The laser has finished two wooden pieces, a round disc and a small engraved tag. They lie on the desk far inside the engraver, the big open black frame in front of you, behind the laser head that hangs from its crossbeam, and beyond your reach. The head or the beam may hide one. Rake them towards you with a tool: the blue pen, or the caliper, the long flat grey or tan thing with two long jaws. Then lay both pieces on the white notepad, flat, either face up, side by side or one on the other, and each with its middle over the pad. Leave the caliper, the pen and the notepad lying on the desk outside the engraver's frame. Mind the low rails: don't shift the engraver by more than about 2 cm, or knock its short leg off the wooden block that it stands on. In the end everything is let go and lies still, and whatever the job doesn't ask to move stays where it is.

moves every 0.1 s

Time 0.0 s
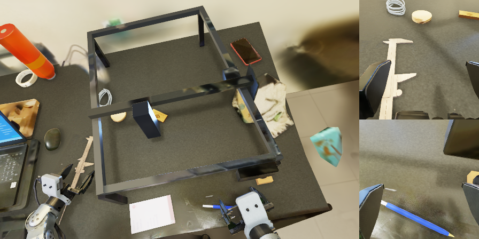C562 R519652269471558576594501535082e506642202 L399660294529532590595497470082e404651210

L490504489498498501491
L481509478495496502491
L482506481496496502494
L482505481496496501485
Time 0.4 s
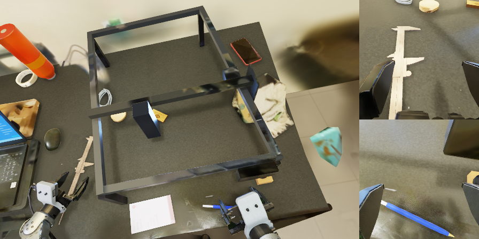C562 R519652269471558576594501535082e506642202 L394662288525536590596498474071e403650206

L480507479496495501486
L478508476495495501492
L481506480496496501500
L488502488498497501500
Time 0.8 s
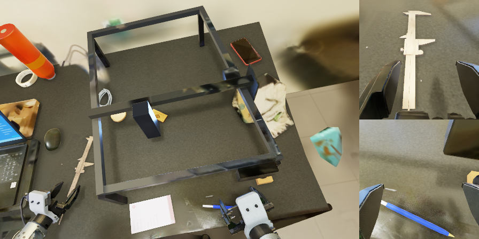C562 R519652269471558576594501535082e506642202 L388665281520542589598498479060e403649202

L490502490498498501491
L490503490498498501491
L490503489498498501495
L491503491
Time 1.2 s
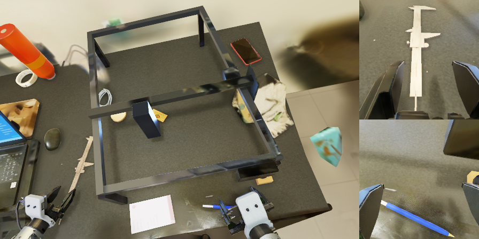C562 R519652269471558576594501535082e506642202 L385666278518543588598499480052e402648200

L491503492498498500500
L492503492498498500500
L492504491497498500500
L492504491497498501500
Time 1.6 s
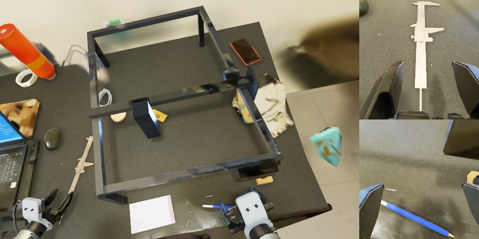C562 R519652269471558576594501535082e506642202 L383666276517545588598499482052e402647199

L494503494
L495502496
L496501497
L496502497
L497502497
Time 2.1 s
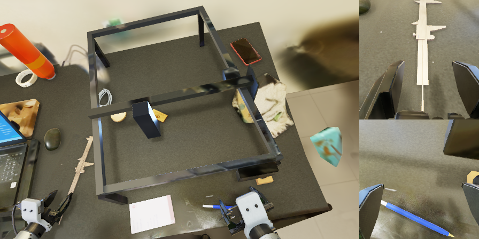C562 R519652269471558576594501535082e506642202 L383667276516546588598499482052e402647198

L497502497
L498501498
hold
hold
hold
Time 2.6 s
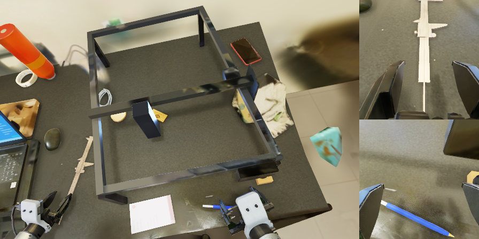C562 R519652269471558576594501535082e506642202 L382667275516546587599499483052e402647198

L500509504500500500485
L500516508500500500485
L501517510500500500491
L502516507500500500493
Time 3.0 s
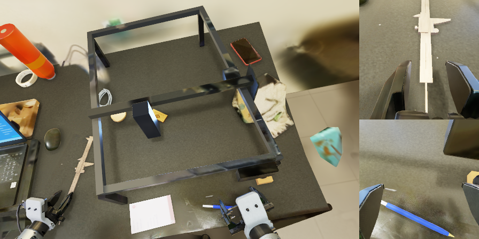C562 R519652269471558576594501535082e506642202 L382671277516546587598499483036e402648200

L502514505500500500494
L502512504
L502510504
L502506503
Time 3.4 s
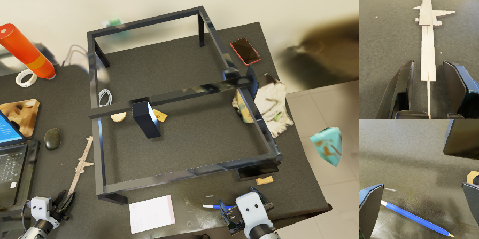C562 R519652269471558576594501535082e506642202 L382676278516547587599499483032e403648201

L502506502
L502507502
L503508502
L503508502
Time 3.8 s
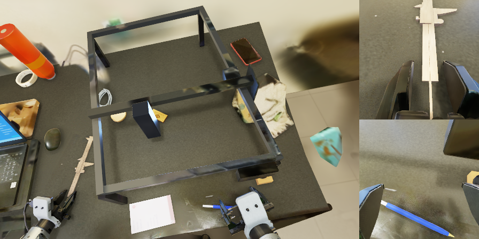C562 R519652269471558576594501535082e506642202 L382677279515545588598500483032e403649201

L503507501
L503506500
L503506499
L502506498
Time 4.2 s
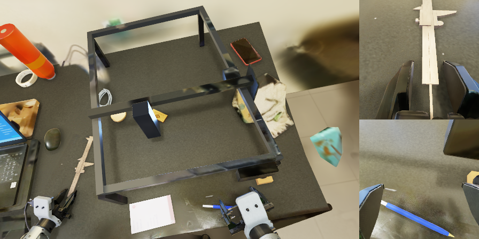C562 R519652269471558576594501535082e506642202 L382677279516544588598500482032e403649202

L502506498
L503506499
L502506499
L502505498
L501505498
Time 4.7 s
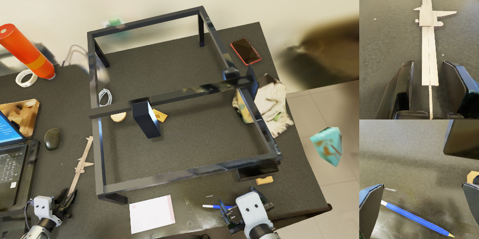C562 R519652269471558576594501535082e506642202 L382677279516544588598501482031e403649202

L501504498
L501504498
L501504498
L501504498
L501504498
L501504498
L501504498
L501504498
L501503498
L501503498
L501504498499500499469
L501504498498500499469
L499504498498499499483
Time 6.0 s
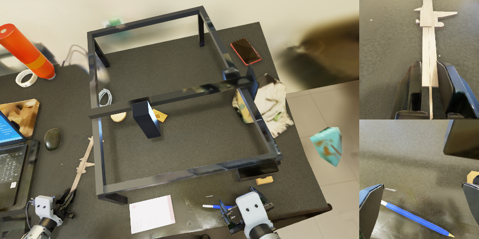C562 R519652269471558576594501535082e506642202 L383677280517544588598500481016e403649202

L498503498499499500486
L498504497498499499486
L498503498499499500486
L498494497501499499490
L498484497503499499490
L508481506504501498490
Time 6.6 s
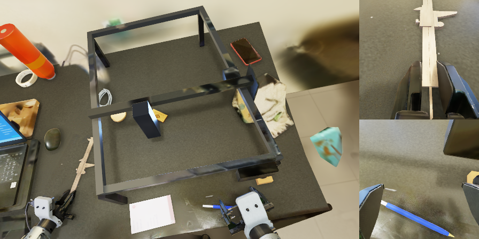C562 R519652269471558576594501535082e506642202 L383677278517545588598498482016e403649202

L517477519506504500490
L516480519506505501490
L521483524507507502490
L524487529506507502490
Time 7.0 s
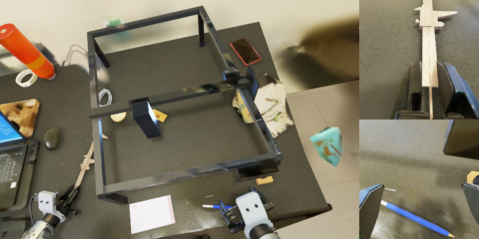C562 R519652269471558576594501535082e506642202 L389674283520544588598497479016e404650204

L530488535506508501490
L521490525505507501490
L520491524504506502490
L523490528505507502490
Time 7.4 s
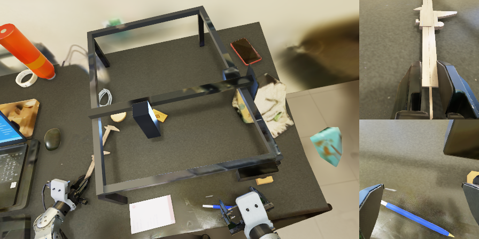C562 R519652269471558576594501535082e506642202 L397675292526543586596497472016e404651210

L530489534506509501490
L522490525505507501490
L522490525505506501490
L525488529506507501490
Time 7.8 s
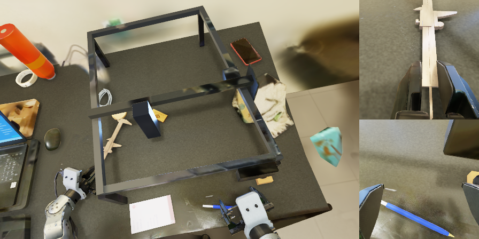C562 R519652269471558576594501535082e506642202 L405675299533543584594496466016e405651217

L531488535506509501490
L522488525506507501490
L522488525506506501490
L524487528506506500490
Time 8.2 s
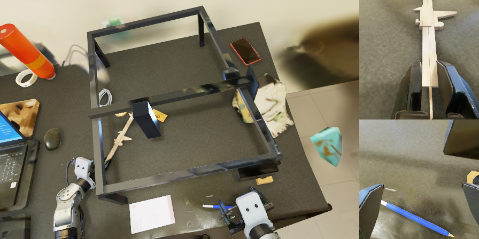C562 R519652269471558576594501535082e506642202 L413676307538543582591496459016e406651224

L527485532507508500490
L523487527506507500490
L518487522506505501490
L516486519506505500490
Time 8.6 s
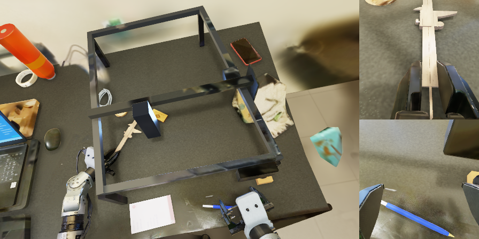C562 R519652269471558576594501535082e506642202 L420676314544543579588496454016e408650232

L514486517506504500490
L512486516506504500490
L510486514506503500490
L510486513506503500490
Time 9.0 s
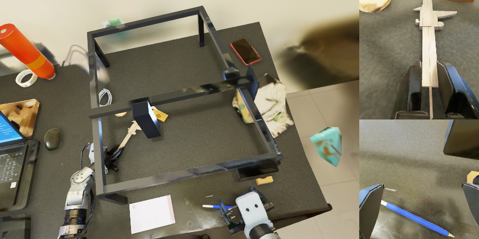C562 R519652269471558576594501535082e506642202 L423676317546542578587497451016e408648236

L509486513506503500490
L510486513506503500490
L509487512505503500490
L506486510505502500490
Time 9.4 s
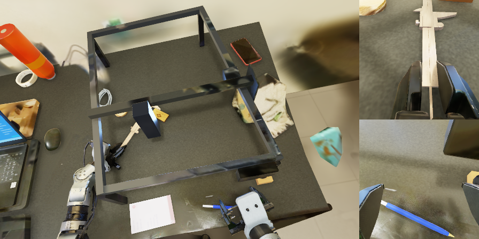C562 R519652269471558576594501535082e506642202 L425677319547542578586497450016e409647238

L505485508506501499490
L504485507506501499490
L504484507506501499490
L504485507506501499490
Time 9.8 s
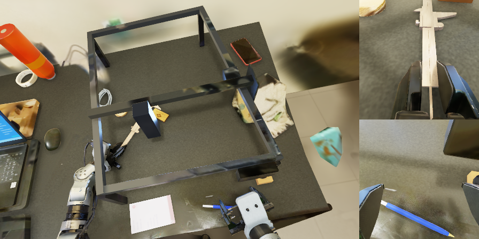C562 R519652269471558576594501535082e506642202 L425677319547542578586497450016e409647238

L503485507505501499490
L503487506505501499490
L502491504503501499490
L500495502
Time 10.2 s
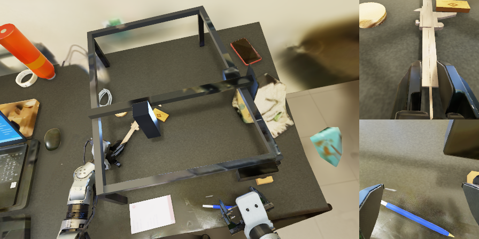C562 R519652269471558576594501535082e506642202 L426674321548538579586498449016e409647238

L500498501
hold
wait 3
L500501501498500501490
L500501501496500502490
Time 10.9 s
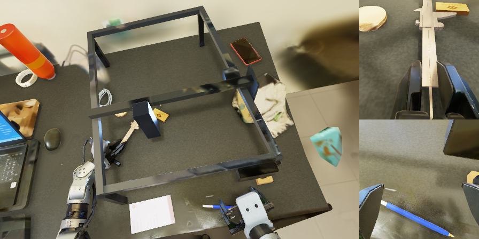C562 R519652269471558576594501535082e506642202 L426673321548539579586498448016e409647239

L500503501494500504490
L501504500493500505490
L500503500494500504490
L499503500495499504490
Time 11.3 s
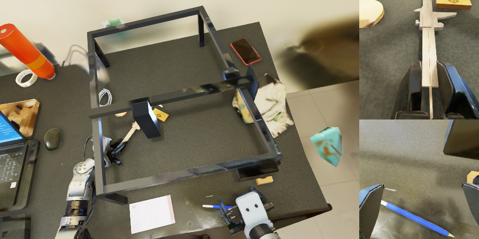C562 R519652269471558576594501535082e506642202 L427674321547546576586498448016e409646241

L501503498497499503490
L504501497
L506501494
L504502491
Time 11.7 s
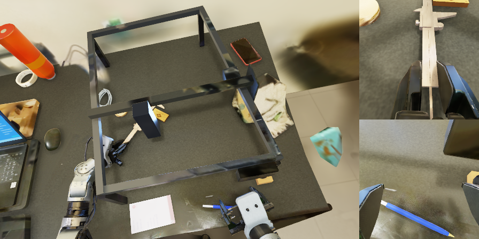C562 R519652269471558576594501535082e506642202 L428674320546547575585498448016e410646240

L502503488
L500501488
L501501486499502501490
L502502485499504501490
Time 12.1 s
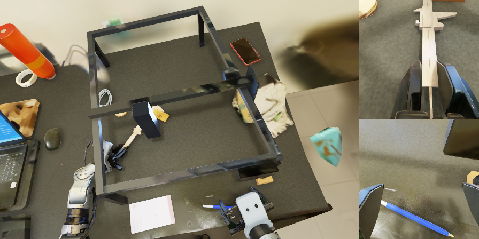C562 R519652269471558576594501535082e506642202 L428674316546548574585499448016e410648236

L504502482498507501490
L504503480498508501490
L504503477498510501490
L504504475498511501490
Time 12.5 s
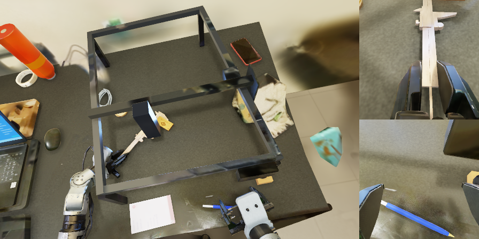C562 R519652269471558576594501535082e506642202 L429674309553549569579499439016e407649232

L503504473498512501490
L502505472498512501490
L501505472498512500490
L500505472498513500490
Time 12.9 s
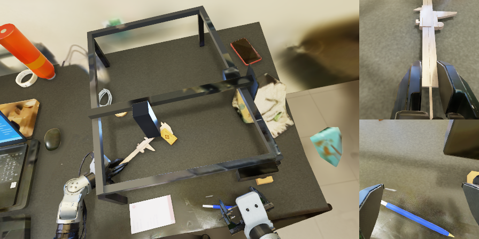C562 R519652269471558576594501535082e506642202 L430674301563550560569500428016e403650227

L498505473498512500490
L496505474498512500490
L496504477498510500490
L494504479498509500490
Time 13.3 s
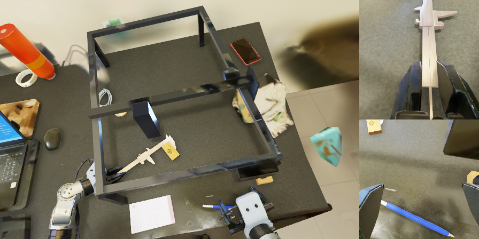C562 R519652269471558576594501535082e506642202 L429674293571550550557500418016e399650224

L494504482498507500490
L494504485499506500490
L495501493500503497490
L497497500502500494490
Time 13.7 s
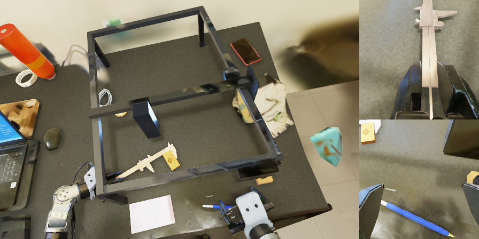C562 R519652269471558576594501535082e506642202 L429674289576549544551499414016e396649222

L497492504503498493490
L497488504503498492490
L497492502501499495490
L497497500500499497490
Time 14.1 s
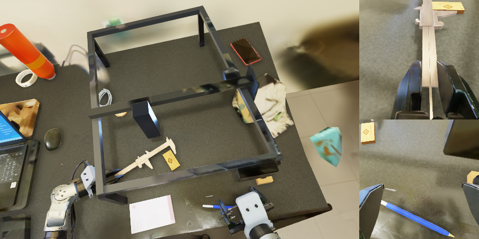C562 R519652269471558576594501535082e506642202 L429671290579541546550499414016e397649223

L497502499
L496503499
L496503499
L496503499
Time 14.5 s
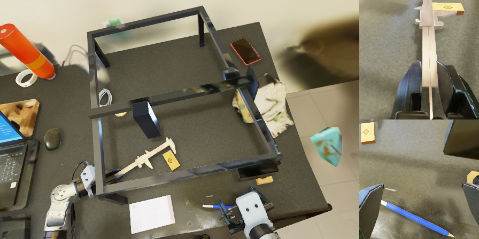C562 R519652269471558576594501535082e506642202 L429670291579541546551499414016e397649223

L497502499
L498502499
hold
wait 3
L493499508502495501490
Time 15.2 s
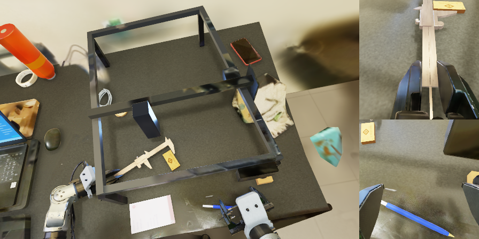C562 R519652269471558576594501535082e506642202 L428671290578541547552498414016e397649222

L486497516505490503490
L479495525508486505490
L475494531510484507490
L473494533510483509490
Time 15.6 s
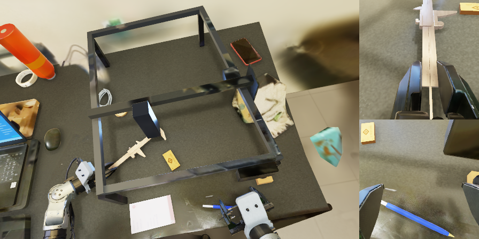C562 R519652269471558576594501535082e506642202 L422670299568540562565508424016e398649224

L472494533509482509490
L472493532509482510490
L471493532508482510490
L471493532507482511490
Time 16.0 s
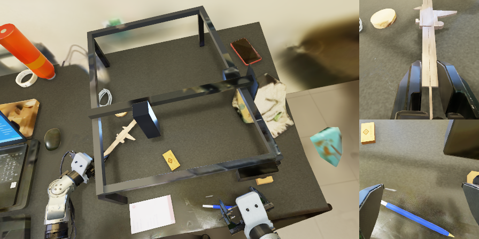C562 R519652269471558576594501535082e506642202 L412668310548540578578521441016e399649228

L473493531507483511490
L481496521504488509490
L483496518503490508490
L485495517503491507490
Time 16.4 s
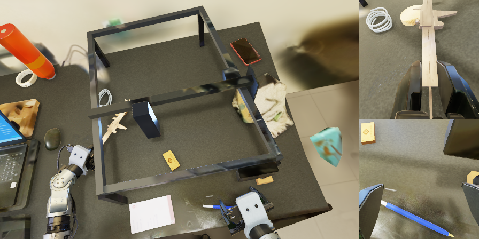C562 R519652269471558576594501535082e506642202 L406667317532540586583531454016e400648232

L485494518504491507490
L487495515503492507490
L490495513503494506490
L492494511502495506490
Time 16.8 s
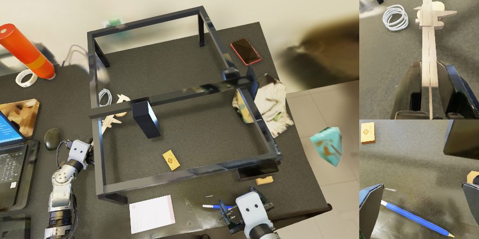C562 R519652269471558576594501535082e506642202 L402667322522540589586536463016e401647235

L493494510502496505490
L494494510502496505490
L494494509502497505490
L494494509502496505490
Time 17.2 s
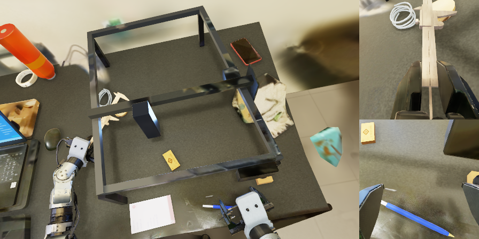C562 R519652269471558576594501535082e506642202 L399667324516540590586539467016e401646237

L496493508502497505490
L498494506502499504490
L500494505502500503490
L501494504502501502490
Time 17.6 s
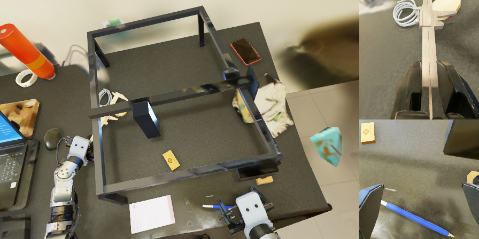C562 R519652269471558576594501535082e506642202 L398668325514541590586540469016e401646238

L500492505503501503490
L501491504503501503490
L500491504503501503490
L501493503502500502490
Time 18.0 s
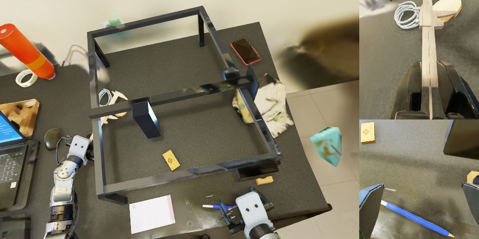C562 R519652269471558576594501535082e506642202 L398667325514540591586541469016e401646238

L501495502
L500497502
hold
hold
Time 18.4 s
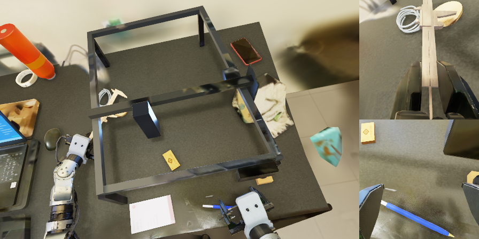C562 R519652269471558576594501535082e506642202 L399665326513539591585542469016e401646238

hold
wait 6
L499504502499500501490
L497507505497500501490
L497509505496501502490
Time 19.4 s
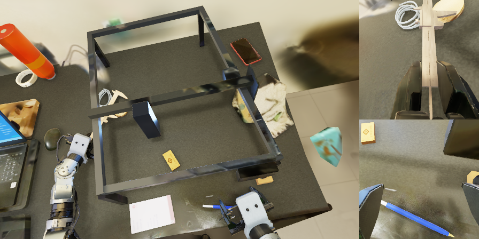C562 R519652269471558576594501535082e506642202 L398667327513541590585542469016e401645240

L498508504496501501490
L501508502496501501490
L501506501497501501490
L499505496
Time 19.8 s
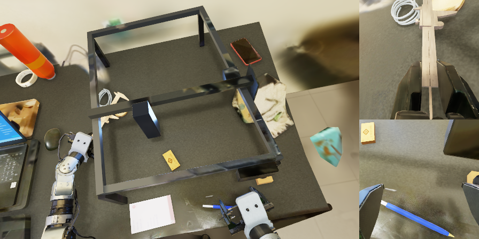C562 R519652269471558576594501535082e506642202 L398669328513545588584542466016e401644241

L497503493
L496501489
L496501486
L494502482
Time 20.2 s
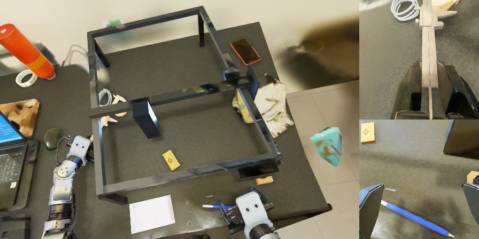C562 R519652269471558576594501535082e506642202 L396670324513545588583544466016e400646238

L493502480499499499490
L493502479
L493502479
L493503478
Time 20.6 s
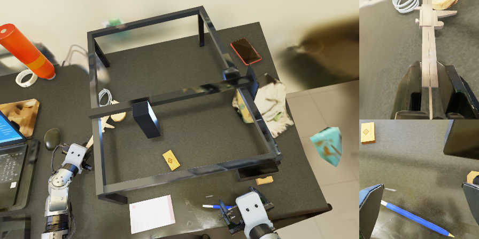C562 R519652269471558576594501535082e506642202 L394670317512545588583544466016e399648231

L494503478
L495502485
L496502487
L495502487
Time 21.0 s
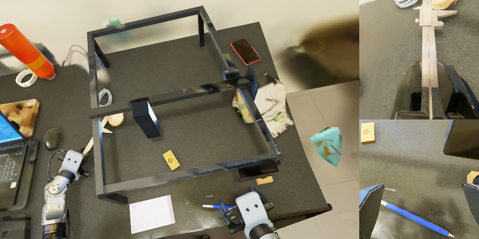C562 R519652269471558576594501535082e506642202 L393670313512545588583543466016e398649227

L495502486
L496502489
L496502490
L496503490
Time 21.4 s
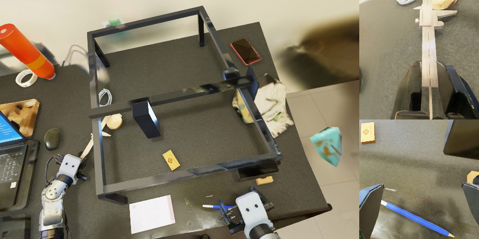C562 R519652269471558576594501535082e506642202 L392670309512545588584543466016e398649224

L496503489
L496503489
L497502491
L498502494
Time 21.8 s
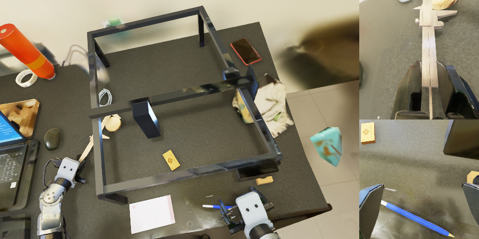C562 R519652269471558576594501535082e506642202 L391670307512545588584543466016e397649221

L498503496
L498503497
L498502497
L498502497
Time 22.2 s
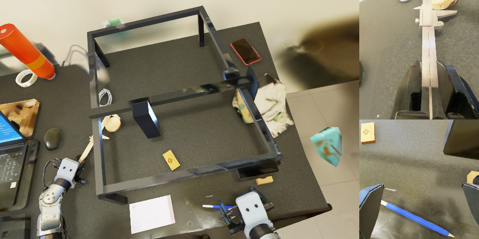C562 R519652269471558576594501535082e506642202 L391670307512545588584543466016e397649221

L499502498
L499502498
L500502499
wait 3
L496501502498500497490
L493500505496500494490
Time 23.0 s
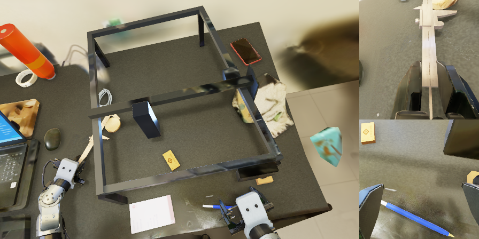C562 R519652269471558576594501535082e506642202 L390670307514546588585541466016e397649222

L491502506495499489490
L491503505495498486490
L493505502494498483490
L496506501494499481490
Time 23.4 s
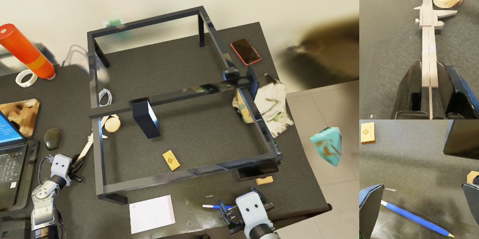C562 R519652269471558576594501535082e506642202 L388672308520549585591524465016e395648226

L497506500494499481490
L498506500494499482490
L498504500495499486490
L499503500496499489490
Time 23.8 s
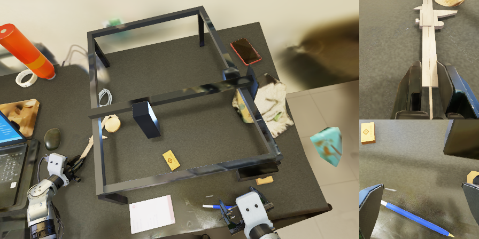C562 R519652269471558576594501535082e506642202 L388674308529551581594503465016e395647229

L501501499498499493490
L504500499499499497490
L506500496
L508501492
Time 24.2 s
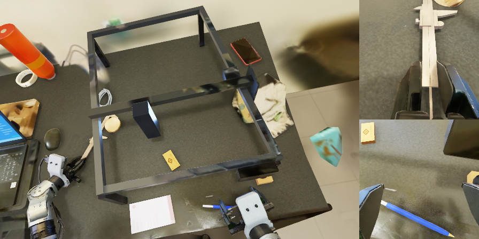C562 R519652269471558576594501535082e506642202 L388674307529550581594499467016e395647228

L511501490499504500490
L513501490499506500490
L516501488499509500490
L519501486499511500490
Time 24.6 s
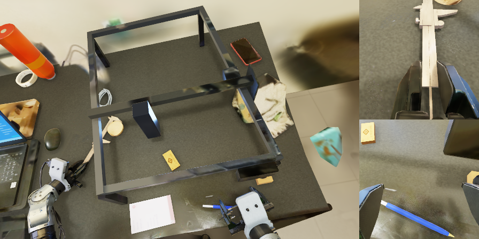C562 R519652269471558576594501535082e506642202 L392675303534551579592499461016e395648224

L522501484499513500490
L524500482500514500490
L524499480500514499490
L523499479500514499490
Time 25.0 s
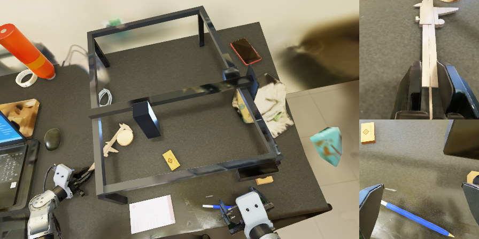C562 R519652269471558576594501535082e506642202 L399676296545553572585499448016e395649219

L522498479501515499490
L521498478501515499490
L518498478501515500490
L516497479501514500490
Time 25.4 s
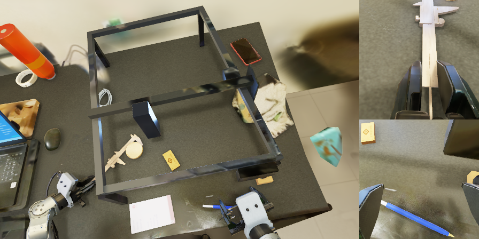C562 R519652269471558576594501535082e506642202 L405676287556553564576498435016e394648214

L513497481502513500490
L511497482502511499490
L509497486502509499490
L508496488501508499490
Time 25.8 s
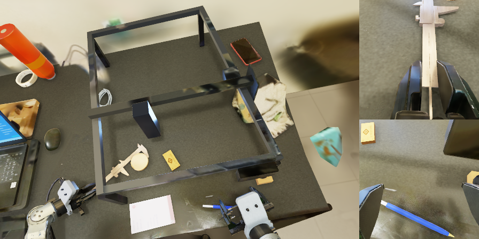C562 R519652269471558576594501535082e506642202 L407676281563553557568498426016e393647211

L506492497503506498490
L504488504505503496490
L502483507507501494490
L500481506507500493490
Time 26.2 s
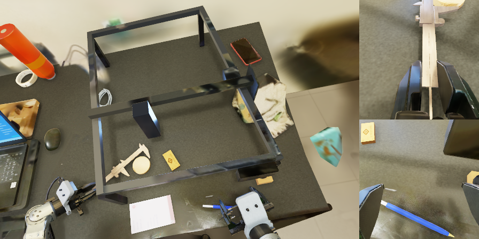C562 R519652269471558576594501535082e506642202 L409673281567548557565498424016e392647211

L500486504505500495490
L500491503503500497490
L500495501
L500495501
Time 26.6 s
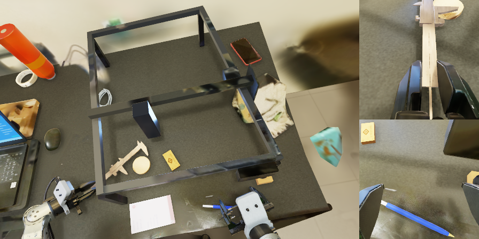C562 R519652269471558576594501535082e506642202 L409671282569544558565498424016e392647211

L500496501
L500497501
L500498501
L500498501
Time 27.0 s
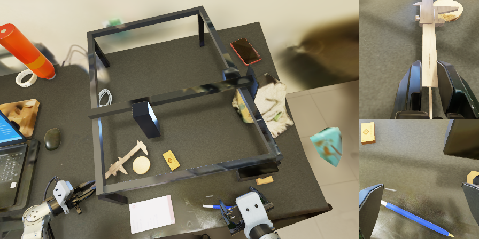C562 R519652269471558576594501535082e506642202 L409670282569543558565498424016e392647211

hold
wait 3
L493501499500495500490
L486502498499490501490
L478502497499484501490
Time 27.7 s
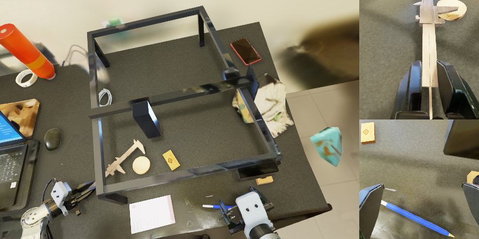C562 R519652269471558576594501535082e506642202 L406670281565543562570498428016e393647209

L474503497499480501490
L471503496499478501490
L471503496498478502490
L471503496498479502490
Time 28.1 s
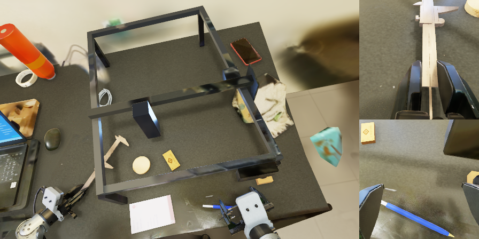C562 R519652269471558576594501535082e506642202 L397671281547545576585498448016e397648204

L470504496498479502490
L470505495497479502490
L472505495497481502490
L479504495498486501490
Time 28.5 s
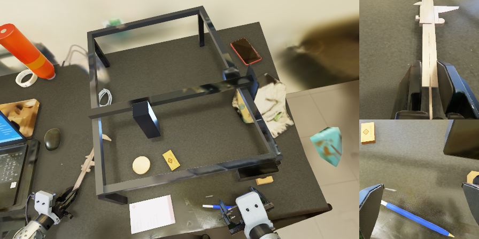C562 R519652269471558576594501535082e506642202 L388672280528547584595498469016e400648202

L484505495498489501490
L487506496497490501490
L488507496497491501490
L490506497498493502490
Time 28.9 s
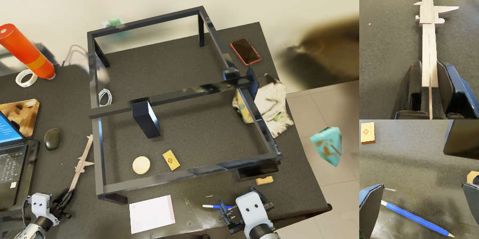C562 R519652269471558576594501535082e506642202 L384673279519548585598497479016e401648202

L494507498498496502490
L497509498
L499511498
L500510498
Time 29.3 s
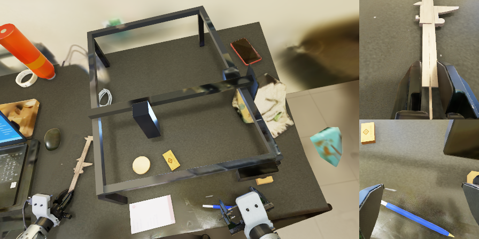C562 R519652269471558576594501535082e506642202 L382676279516549586599498483016e402649202

L501507499499501501518
L501504499499501501518
L501504499498500500514
L501506497
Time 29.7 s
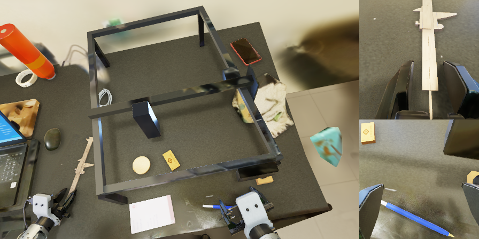C562 R519652269471558576594501535082e506642202 L382676279516548586598499483032e402649202

L501506497
L501505497
L501504497
L500503498
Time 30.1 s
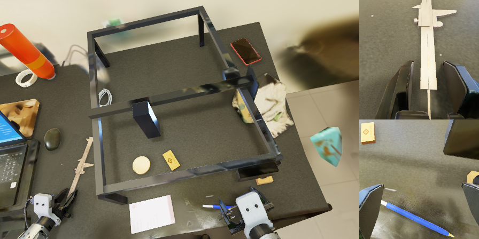C562 R519652269471558576594501535082e506642202 L383677279516549586598498483032e402649202

hold
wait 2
L500491498
L500482497
L499472495500500500514
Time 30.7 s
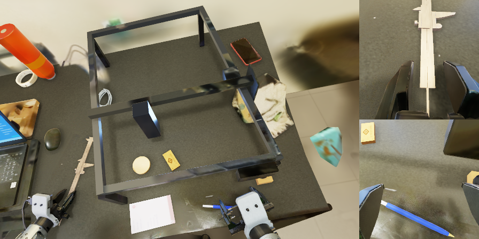C562 R519652269471558576594501535082e506642202 L382674278515550585599499483035e402648201

L498468493501500500514
L498470492501500500522
L498474492501500500516
L499483495501500499509
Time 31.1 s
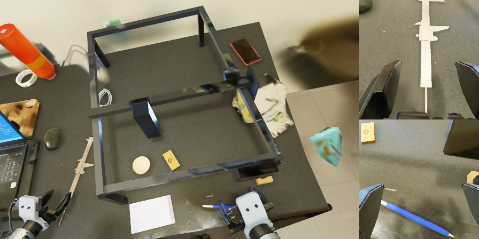C562 R519652269471558576594501535082e506642202 L382664276515550585599499483060e400647200

L499492498
L499497499
L499498500
L499498500
hold
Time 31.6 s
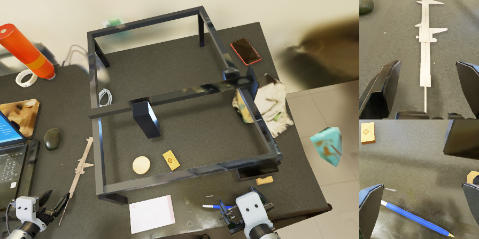C562 R519652269471558576594501535082e506642202 L382663275515550585599499483060e399647200

hold
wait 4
R498502501500499499500e500500499
R493507502500497498500e499500496
R485514504500494496500e499499492
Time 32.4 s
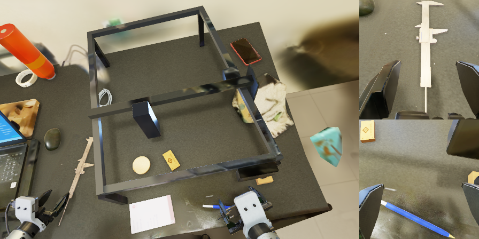C562 R518654269471559575593499536082e506642201 L381663275515549586599499483060e399647200

R475520506501490496500e498499488
R466523507503488497500e497498486
R457524507505488499500e497498484
R452522504506490502500e496497483
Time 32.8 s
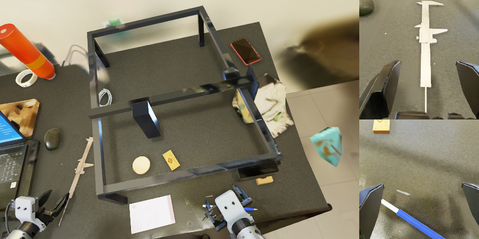C562 R507662271465558573588495547082e505641196 L381663275515549586599499483060e399647200

R448518501507491505500e496496483
R451513499508494508500e496496484
R457509497507497510500e496496486
R465506496505499510500e496497489
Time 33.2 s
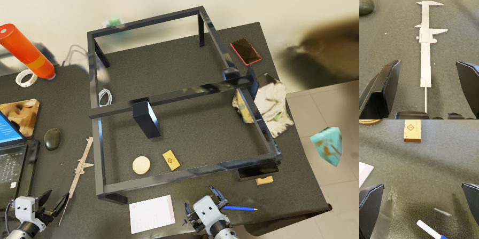C562 R491667271456550575586497552082e503640191 L381663275515549586599499483060e399647200

R476503496503500507500e498498493
R488501498502500504500e499499496
R495499499
R498499499
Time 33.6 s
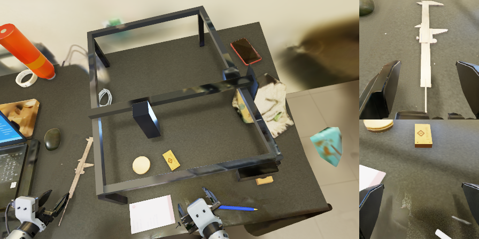C562 R487668271454546576586500552082e503639190 L381663275515549586599499483060e399647200

hold
hold
hold
hold
hold
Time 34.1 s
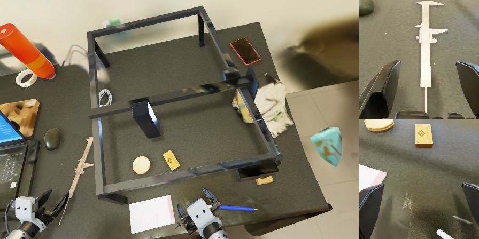C562 R487668270454546576586500552082e503639190 L381663275515549586599499483060e399647200

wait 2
R496504509500500500494
R492507518500500500494
R487512527499500500487
R484514531498501499490
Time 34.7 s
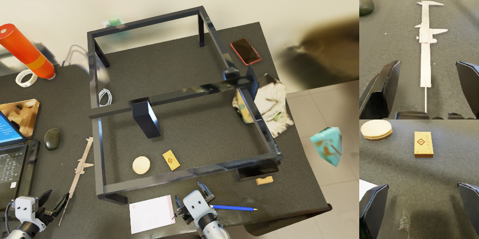C562 R484669278453544577585500552070e502642196 L381663275515549586599499483060e399647200

R486513525498501499495
R487511521497500499492
R488507520498500499492
R488504520499500499495
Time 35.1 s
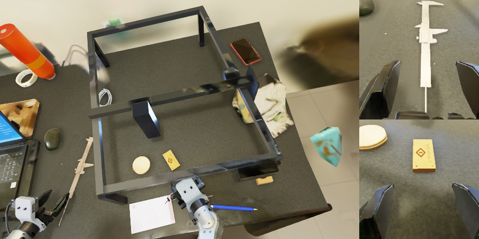C562 R479671286453544576586501552060e500645205 L381663275515549586599499483060e399647200

R490503516
R493503512
R494502511
R495502510
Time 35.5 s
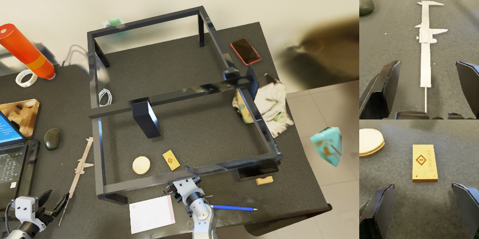C562 R476672290454545576586501551060e499645209 L381663275515549586599499483060e399647200

R495501509
R495500508
R495500509
R495500509
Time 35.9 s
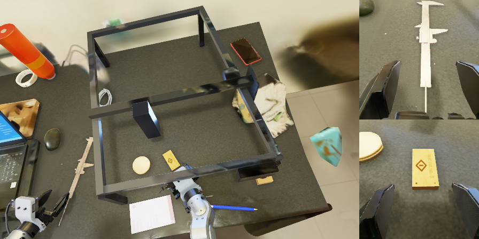C562 R475672293454545576586501551060e498645211 L381663275515549586599499483060e399647200

R495500508
R497499505
R498499503
R499499503
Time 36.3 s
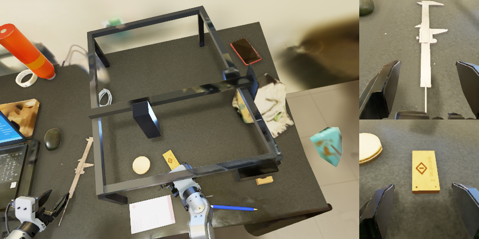C562 R474672294454546576586501551060e498646213 L381663275515549586599499483060e399647200

R499499503
R498499503
R499499502
R499499501
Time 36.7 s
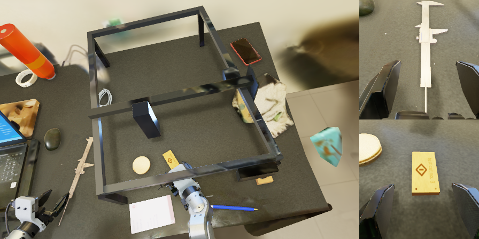C562 R474672294454546576586501552060e498646214 L381663275515549586599499483060e399647200

hold
hold
R496500508500499500494
R493502514500499500494
R493504516
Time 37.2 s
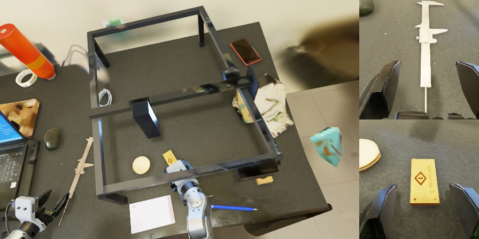C562 R472672298453545576585500552055e497645217 L381663275515549586599499483060e399647200

R494505513
R496504508
R497505506
R498506504
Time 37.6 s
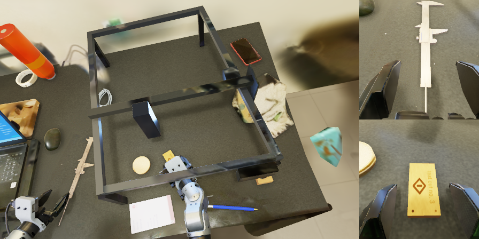C562 R471674301453546575585501552055e496645220 L381663275515549586599499483060e399647200

R498507504
R498507504
R497506505
R497505504
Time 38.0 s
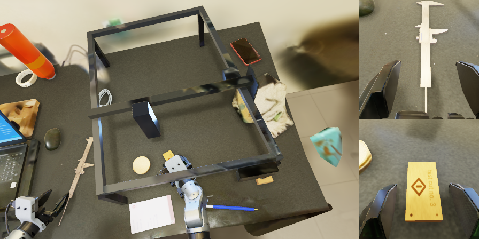C562 R471676302453546575585501552055e495645222 L381663275515549586599499483060e399647200

R498503502500499500460
R499501501500499500460
R499499501501499500460
R500499501501500500468
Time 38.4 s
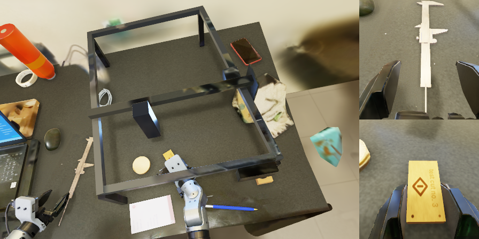C562 R470677302453546575585501552033e495645222 L381663275515549586599499483060e399647200

R500499501500500500468
R500499500500500500468
hold
hold
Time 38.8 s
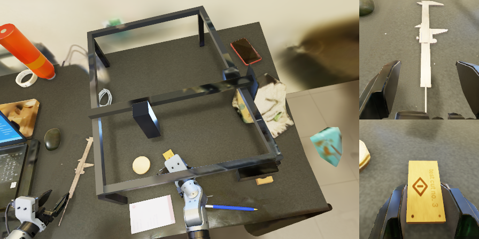C562 R470677303453546575585501552033e495645222 L381663275515549586599499483060e399647200

hold
hold
R500491495
R501483489500499500490
R497485476500496500490
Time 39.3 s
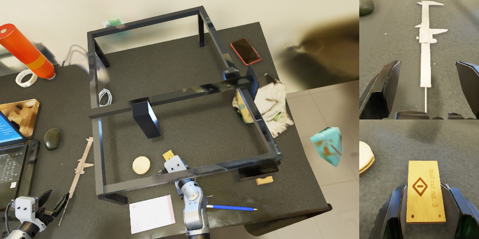C562 R471673300453546575585500553033e496645219 L381663275515549586599499483060e399647200

R490491466500493500490
R487496465500493501490
R485495465501492501490
R486497463501492501490
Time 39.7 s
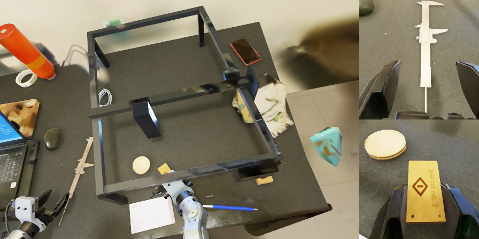C562 R467673287447547571580501559033e497646209 L381663275515549586599499483060e399647200

R486497464501492500490
R482496465501492500490
R479496465501491500490
R478497466501491501490
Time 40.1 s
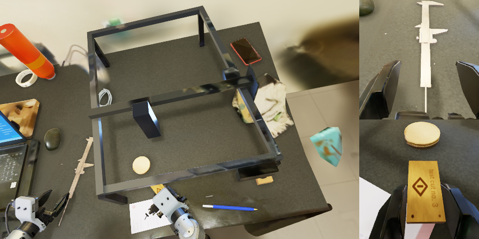C562 R461672275441546566574500567033e498645200 L381663275515549586599499483060e399647200

R475498467501491501490
R473499468500491500490
R473499470500492500490
R482499479500494500490
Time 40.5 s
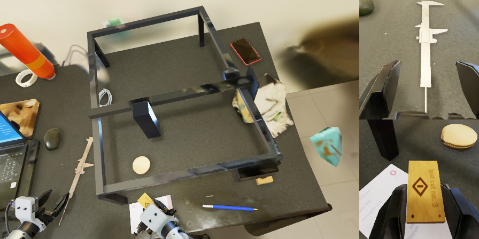C562 R452671265434546559567500574033e498643194 L381663275515549586599499483060e399647200

R484502483500495500490
R486503484500496500490
R485504483499496501490
R487503485499497501490
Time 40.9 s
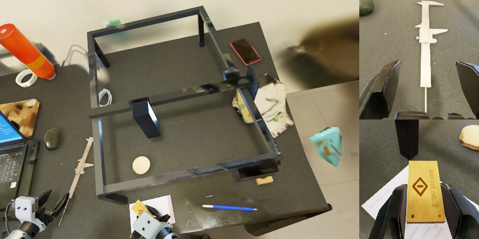C562 R448672261431546556563500578033e498643192 L381663275515549586599499483060e399647200

R489503488
R492503490499498500490
R495505493
R497508495
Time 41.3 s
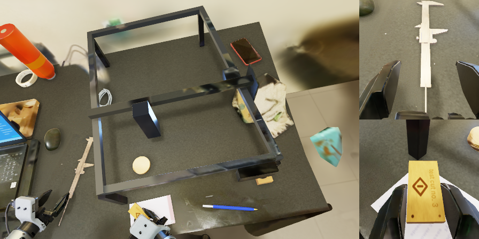C562 R446673259430546555562499579033e497642192 L381663275515549586599499483060e399647200

R498509496
R498510497
R498508497
R498506496499500501516
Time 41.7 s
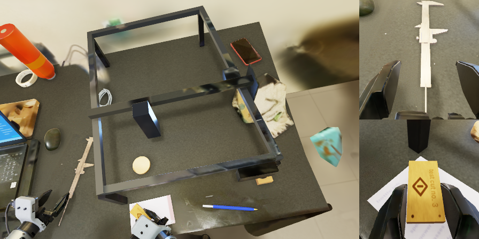C562 R446675259430546555561499579033e497642192 L381663275515549586599499483060e399647200

R498503496499500501516
R498502497499500501514
R499502496
R499502496
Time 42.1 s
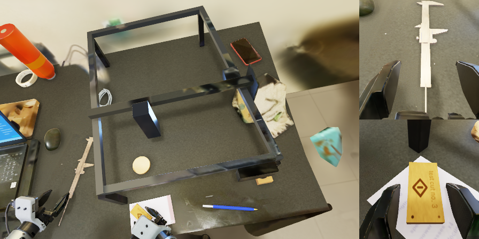C562 R446675259430546555561498579047e497642192 L381663275515549586599499483060e399647200

R498501497
R498502497
R499502498
R500501498
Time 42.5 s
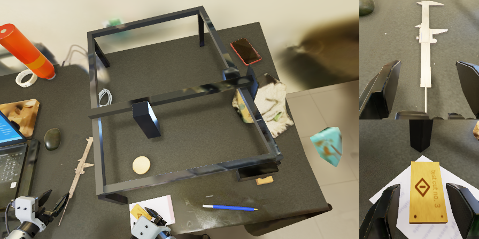C562 R446676258430546555561499579047e497642192 L381663275515549586599499483060e399647200

hold
hold
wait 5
R503492498
R507484495
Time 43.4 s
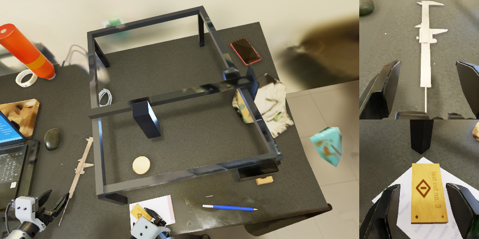C562 R446674257430546555561500579047e497642191 L381663275515549586599499483060e399647200

R512480499500501500507
R516482506500503500507
R520491519500505500520
R522500529500507500517
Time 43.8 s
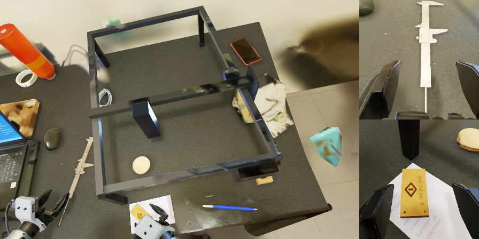C562 R451669260432545557564500577065e499641191 L381663275515549586599499483060e399647200

R517504523499505499510
R511507525498506499512
R507506532499507499511
R507508536499507499506
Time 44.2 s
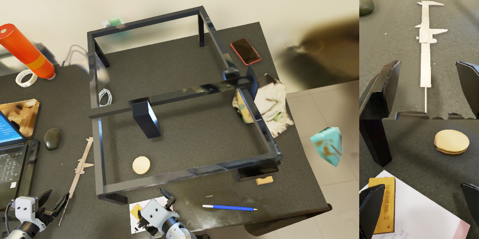C562 R454670270435545562569500572080e498644198 L381663275515549586599499483060e399647200

R503509534498507499500
R498507531498506499500
R496506528499506499500
R497505524499504499500
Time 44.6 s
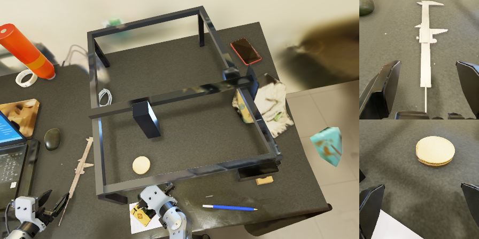C562 R453671281439545565573501568080e494647207 L381663275515549586599499483060e399647200

R499505517499503499500
R499503515500503499500
R498502513
R498500513
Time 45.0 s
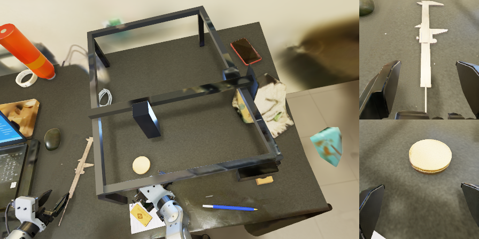C562 R451672285441546566575502566080e492647211 L381663275515549586599499483060e399647200

R499500512
R499500511501502498500
R499500511
R498499511
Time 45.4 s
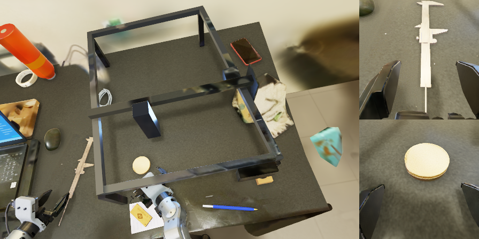C562 R451673288442546567576501565080e491647213 L381663275515549586599499483060e399647200

R499499509
R500499506
R501499505
R501498504
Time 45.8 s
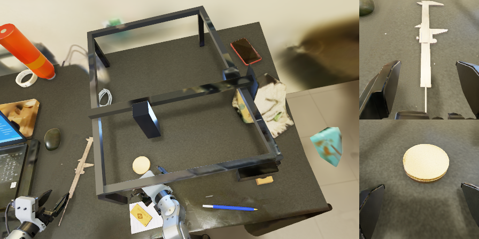C562 R450673289442547567576501565080e490647214 L381663275515549586599499483060e399647200

R501498504
R500497504
R500498504
R501499502
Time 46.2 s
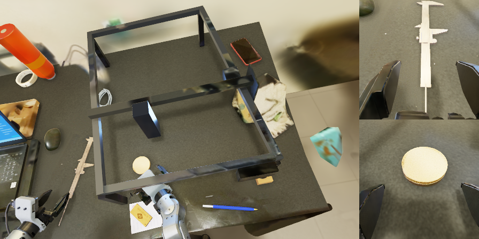C562 R450672290443546568576500565080e490647215 L381663275515549586599499483060e399647200

hold
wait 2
R493500509
R487501516
R489503514
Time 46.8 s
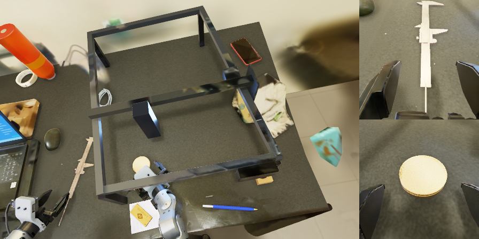C562 R448672293443546568576500565080e488647219 L381663275515549586599499483060e399647200

R492505511
R492505511
R489504513
R491505510
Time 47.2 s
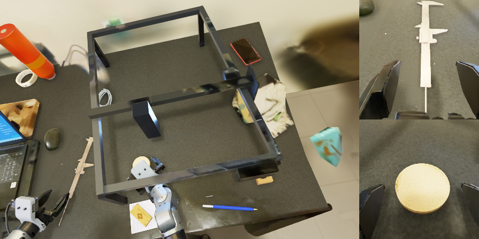C562 R445673297443546568576500565080e486646223 L381663275515549586599499483060e399647200

R493503508
R496502505
R497503504
R497505503
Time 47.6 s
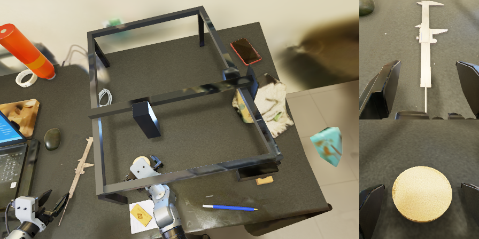C562 R444675299443547568577500564080e485645225 L381663275515549586599499483060e399647200

R496506504
R496506504
R497504503
R498501501500500501460
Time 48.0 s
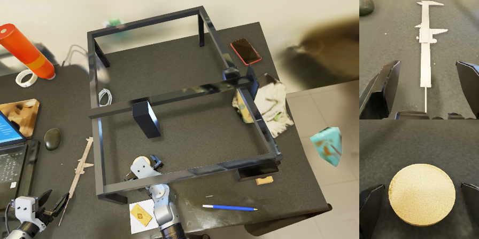C562 R443677300443547568577500564074e484645226 L381663275515549586599499483060e399647200

R498499501500500501460
R498499500500500501460
R498499500500500500460
R498499500500500500460
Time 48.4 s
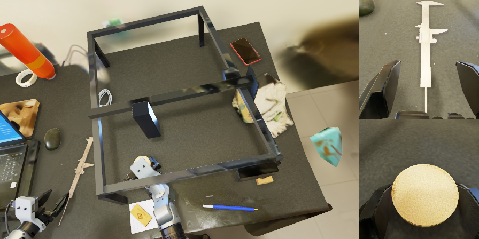C562 R443677300443547568577500564062e484645226 L381663275515549586599499483060e399647200

R499499500500500500460
hold
hold
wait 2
R504490495500498500490
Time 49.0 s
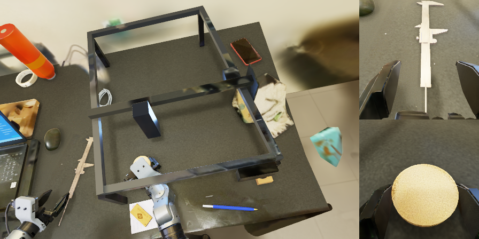C562 R443677300444547568577500564062e485645225 L381663275515549586599499483060e399647200

R508481490500497500490
R515483478501493501490
R521493470500491501490
R522496467500488501490
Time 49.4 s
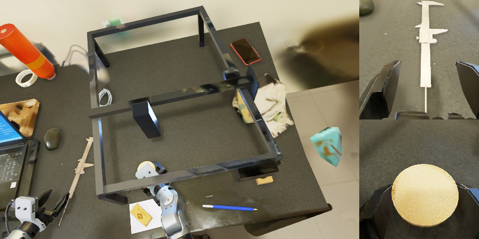C562 R449673292439548563572499570062e491646220 L381663275515549586599499483060e399647200

R520495467500487502490
R520494467501487502490
R523496466501488502490
R521496464501487502490
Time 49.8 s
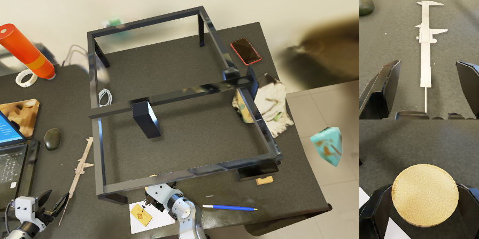C562 R456673280429547552559500580062e500645211 L381663275515549586599499483060e399647200

R517496464500486502490
R514495467501486502490
R511497478500491501490
R508498482501493501490
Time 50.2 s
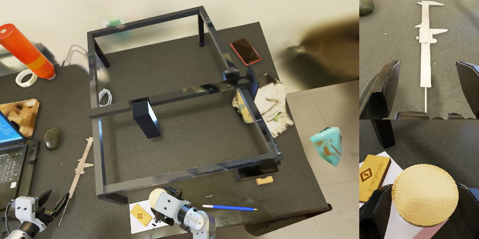C562 R460672270421546541546500589062e506642205 L381663275515549586599499483060e399647200

R507501482500494501490
R508503481499494500490
R507503483499495500490
R507503486499496500490
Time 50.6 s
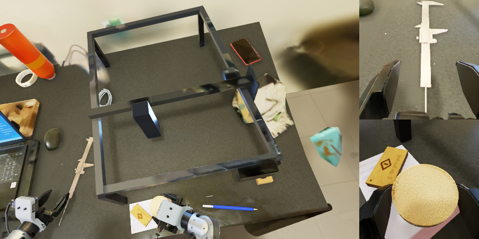C562 R461672264418546535539500592062e508641203 L381663275515549586599499483060e399647200

R506502491
R506505496
R506508498
R506511497
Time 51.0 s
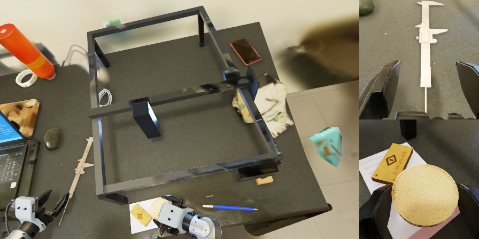C562 R461673263417545533537500593062e508640202 L381663275515549586599499483060e399647200

R505511497
R505511498
R505508498499500499514
R505505499499500499514
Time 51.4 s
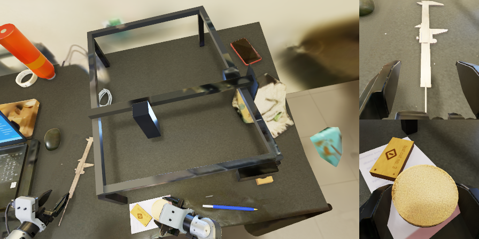C562 R461675262417545533537500593067e507641202 L381663275515549586599499483060e399647200

R505503499499501499512
R505504498
R505504498
R505503498
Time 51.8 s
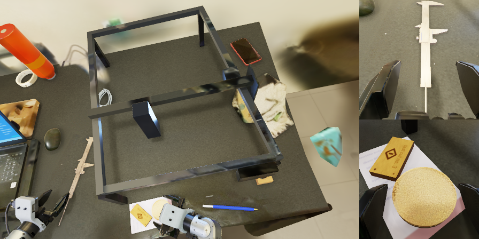C562 R461675262417545533537500593074e507641202 L381663275515549586599499483060e399647200

R504503499
R503502499
R502501500
hold
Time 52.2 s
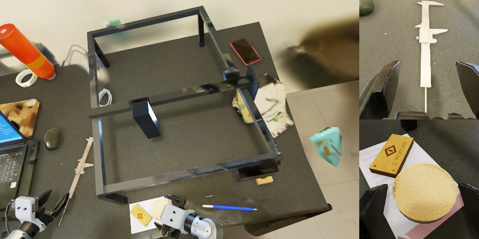C562 R462676262418546533538500593074e508640202 L381663275515549586599499483060e399647200

hold
R503491499
R505481498
R515469494
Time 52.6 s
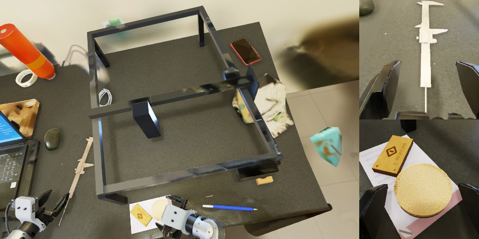C562 R464672261418547533538500593074e509639200 L381663275515549586599499483060e399647200

R524463491
R527464490501500502507
R524468492501500502507
R514480496
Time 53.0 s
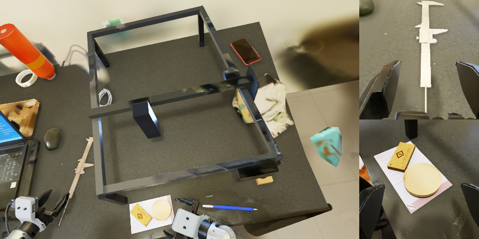C562 R473662257418547533538501593080e514633196 L381663275515549586599499483060e399647200

R507489500
R501496501
hold
hold
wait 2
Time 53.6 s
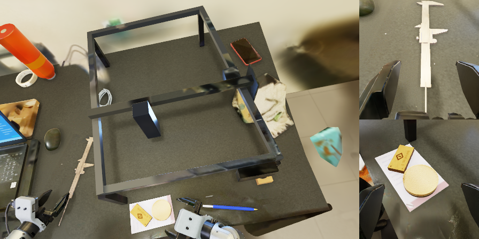C562 R474661257418546533538501593080e515633195 L381663275515549586599499483060e399647200

hold
hold
hold
hold
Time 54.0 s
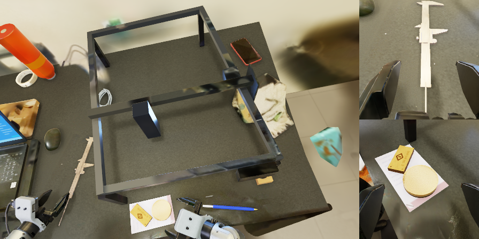C562 R474660257418546533538501593080e515633195 L381663275515549586599499483060e399647200

hold
hold
hold
hold
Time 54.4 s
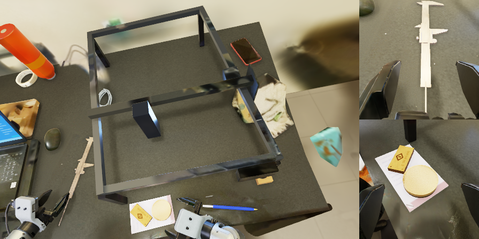C562 R474660257418546533538501593080e515633195 L381663275515549586599499483060e399647200

hold
hold
hold
hold
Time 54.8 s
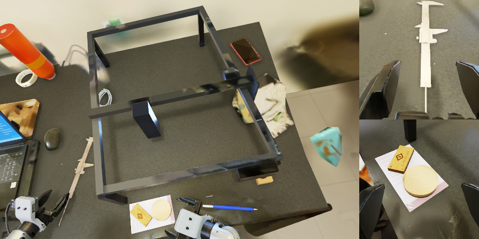C562 R474660257418546533538501593080e515633195 L381663275515549586599499483060e399647200

done
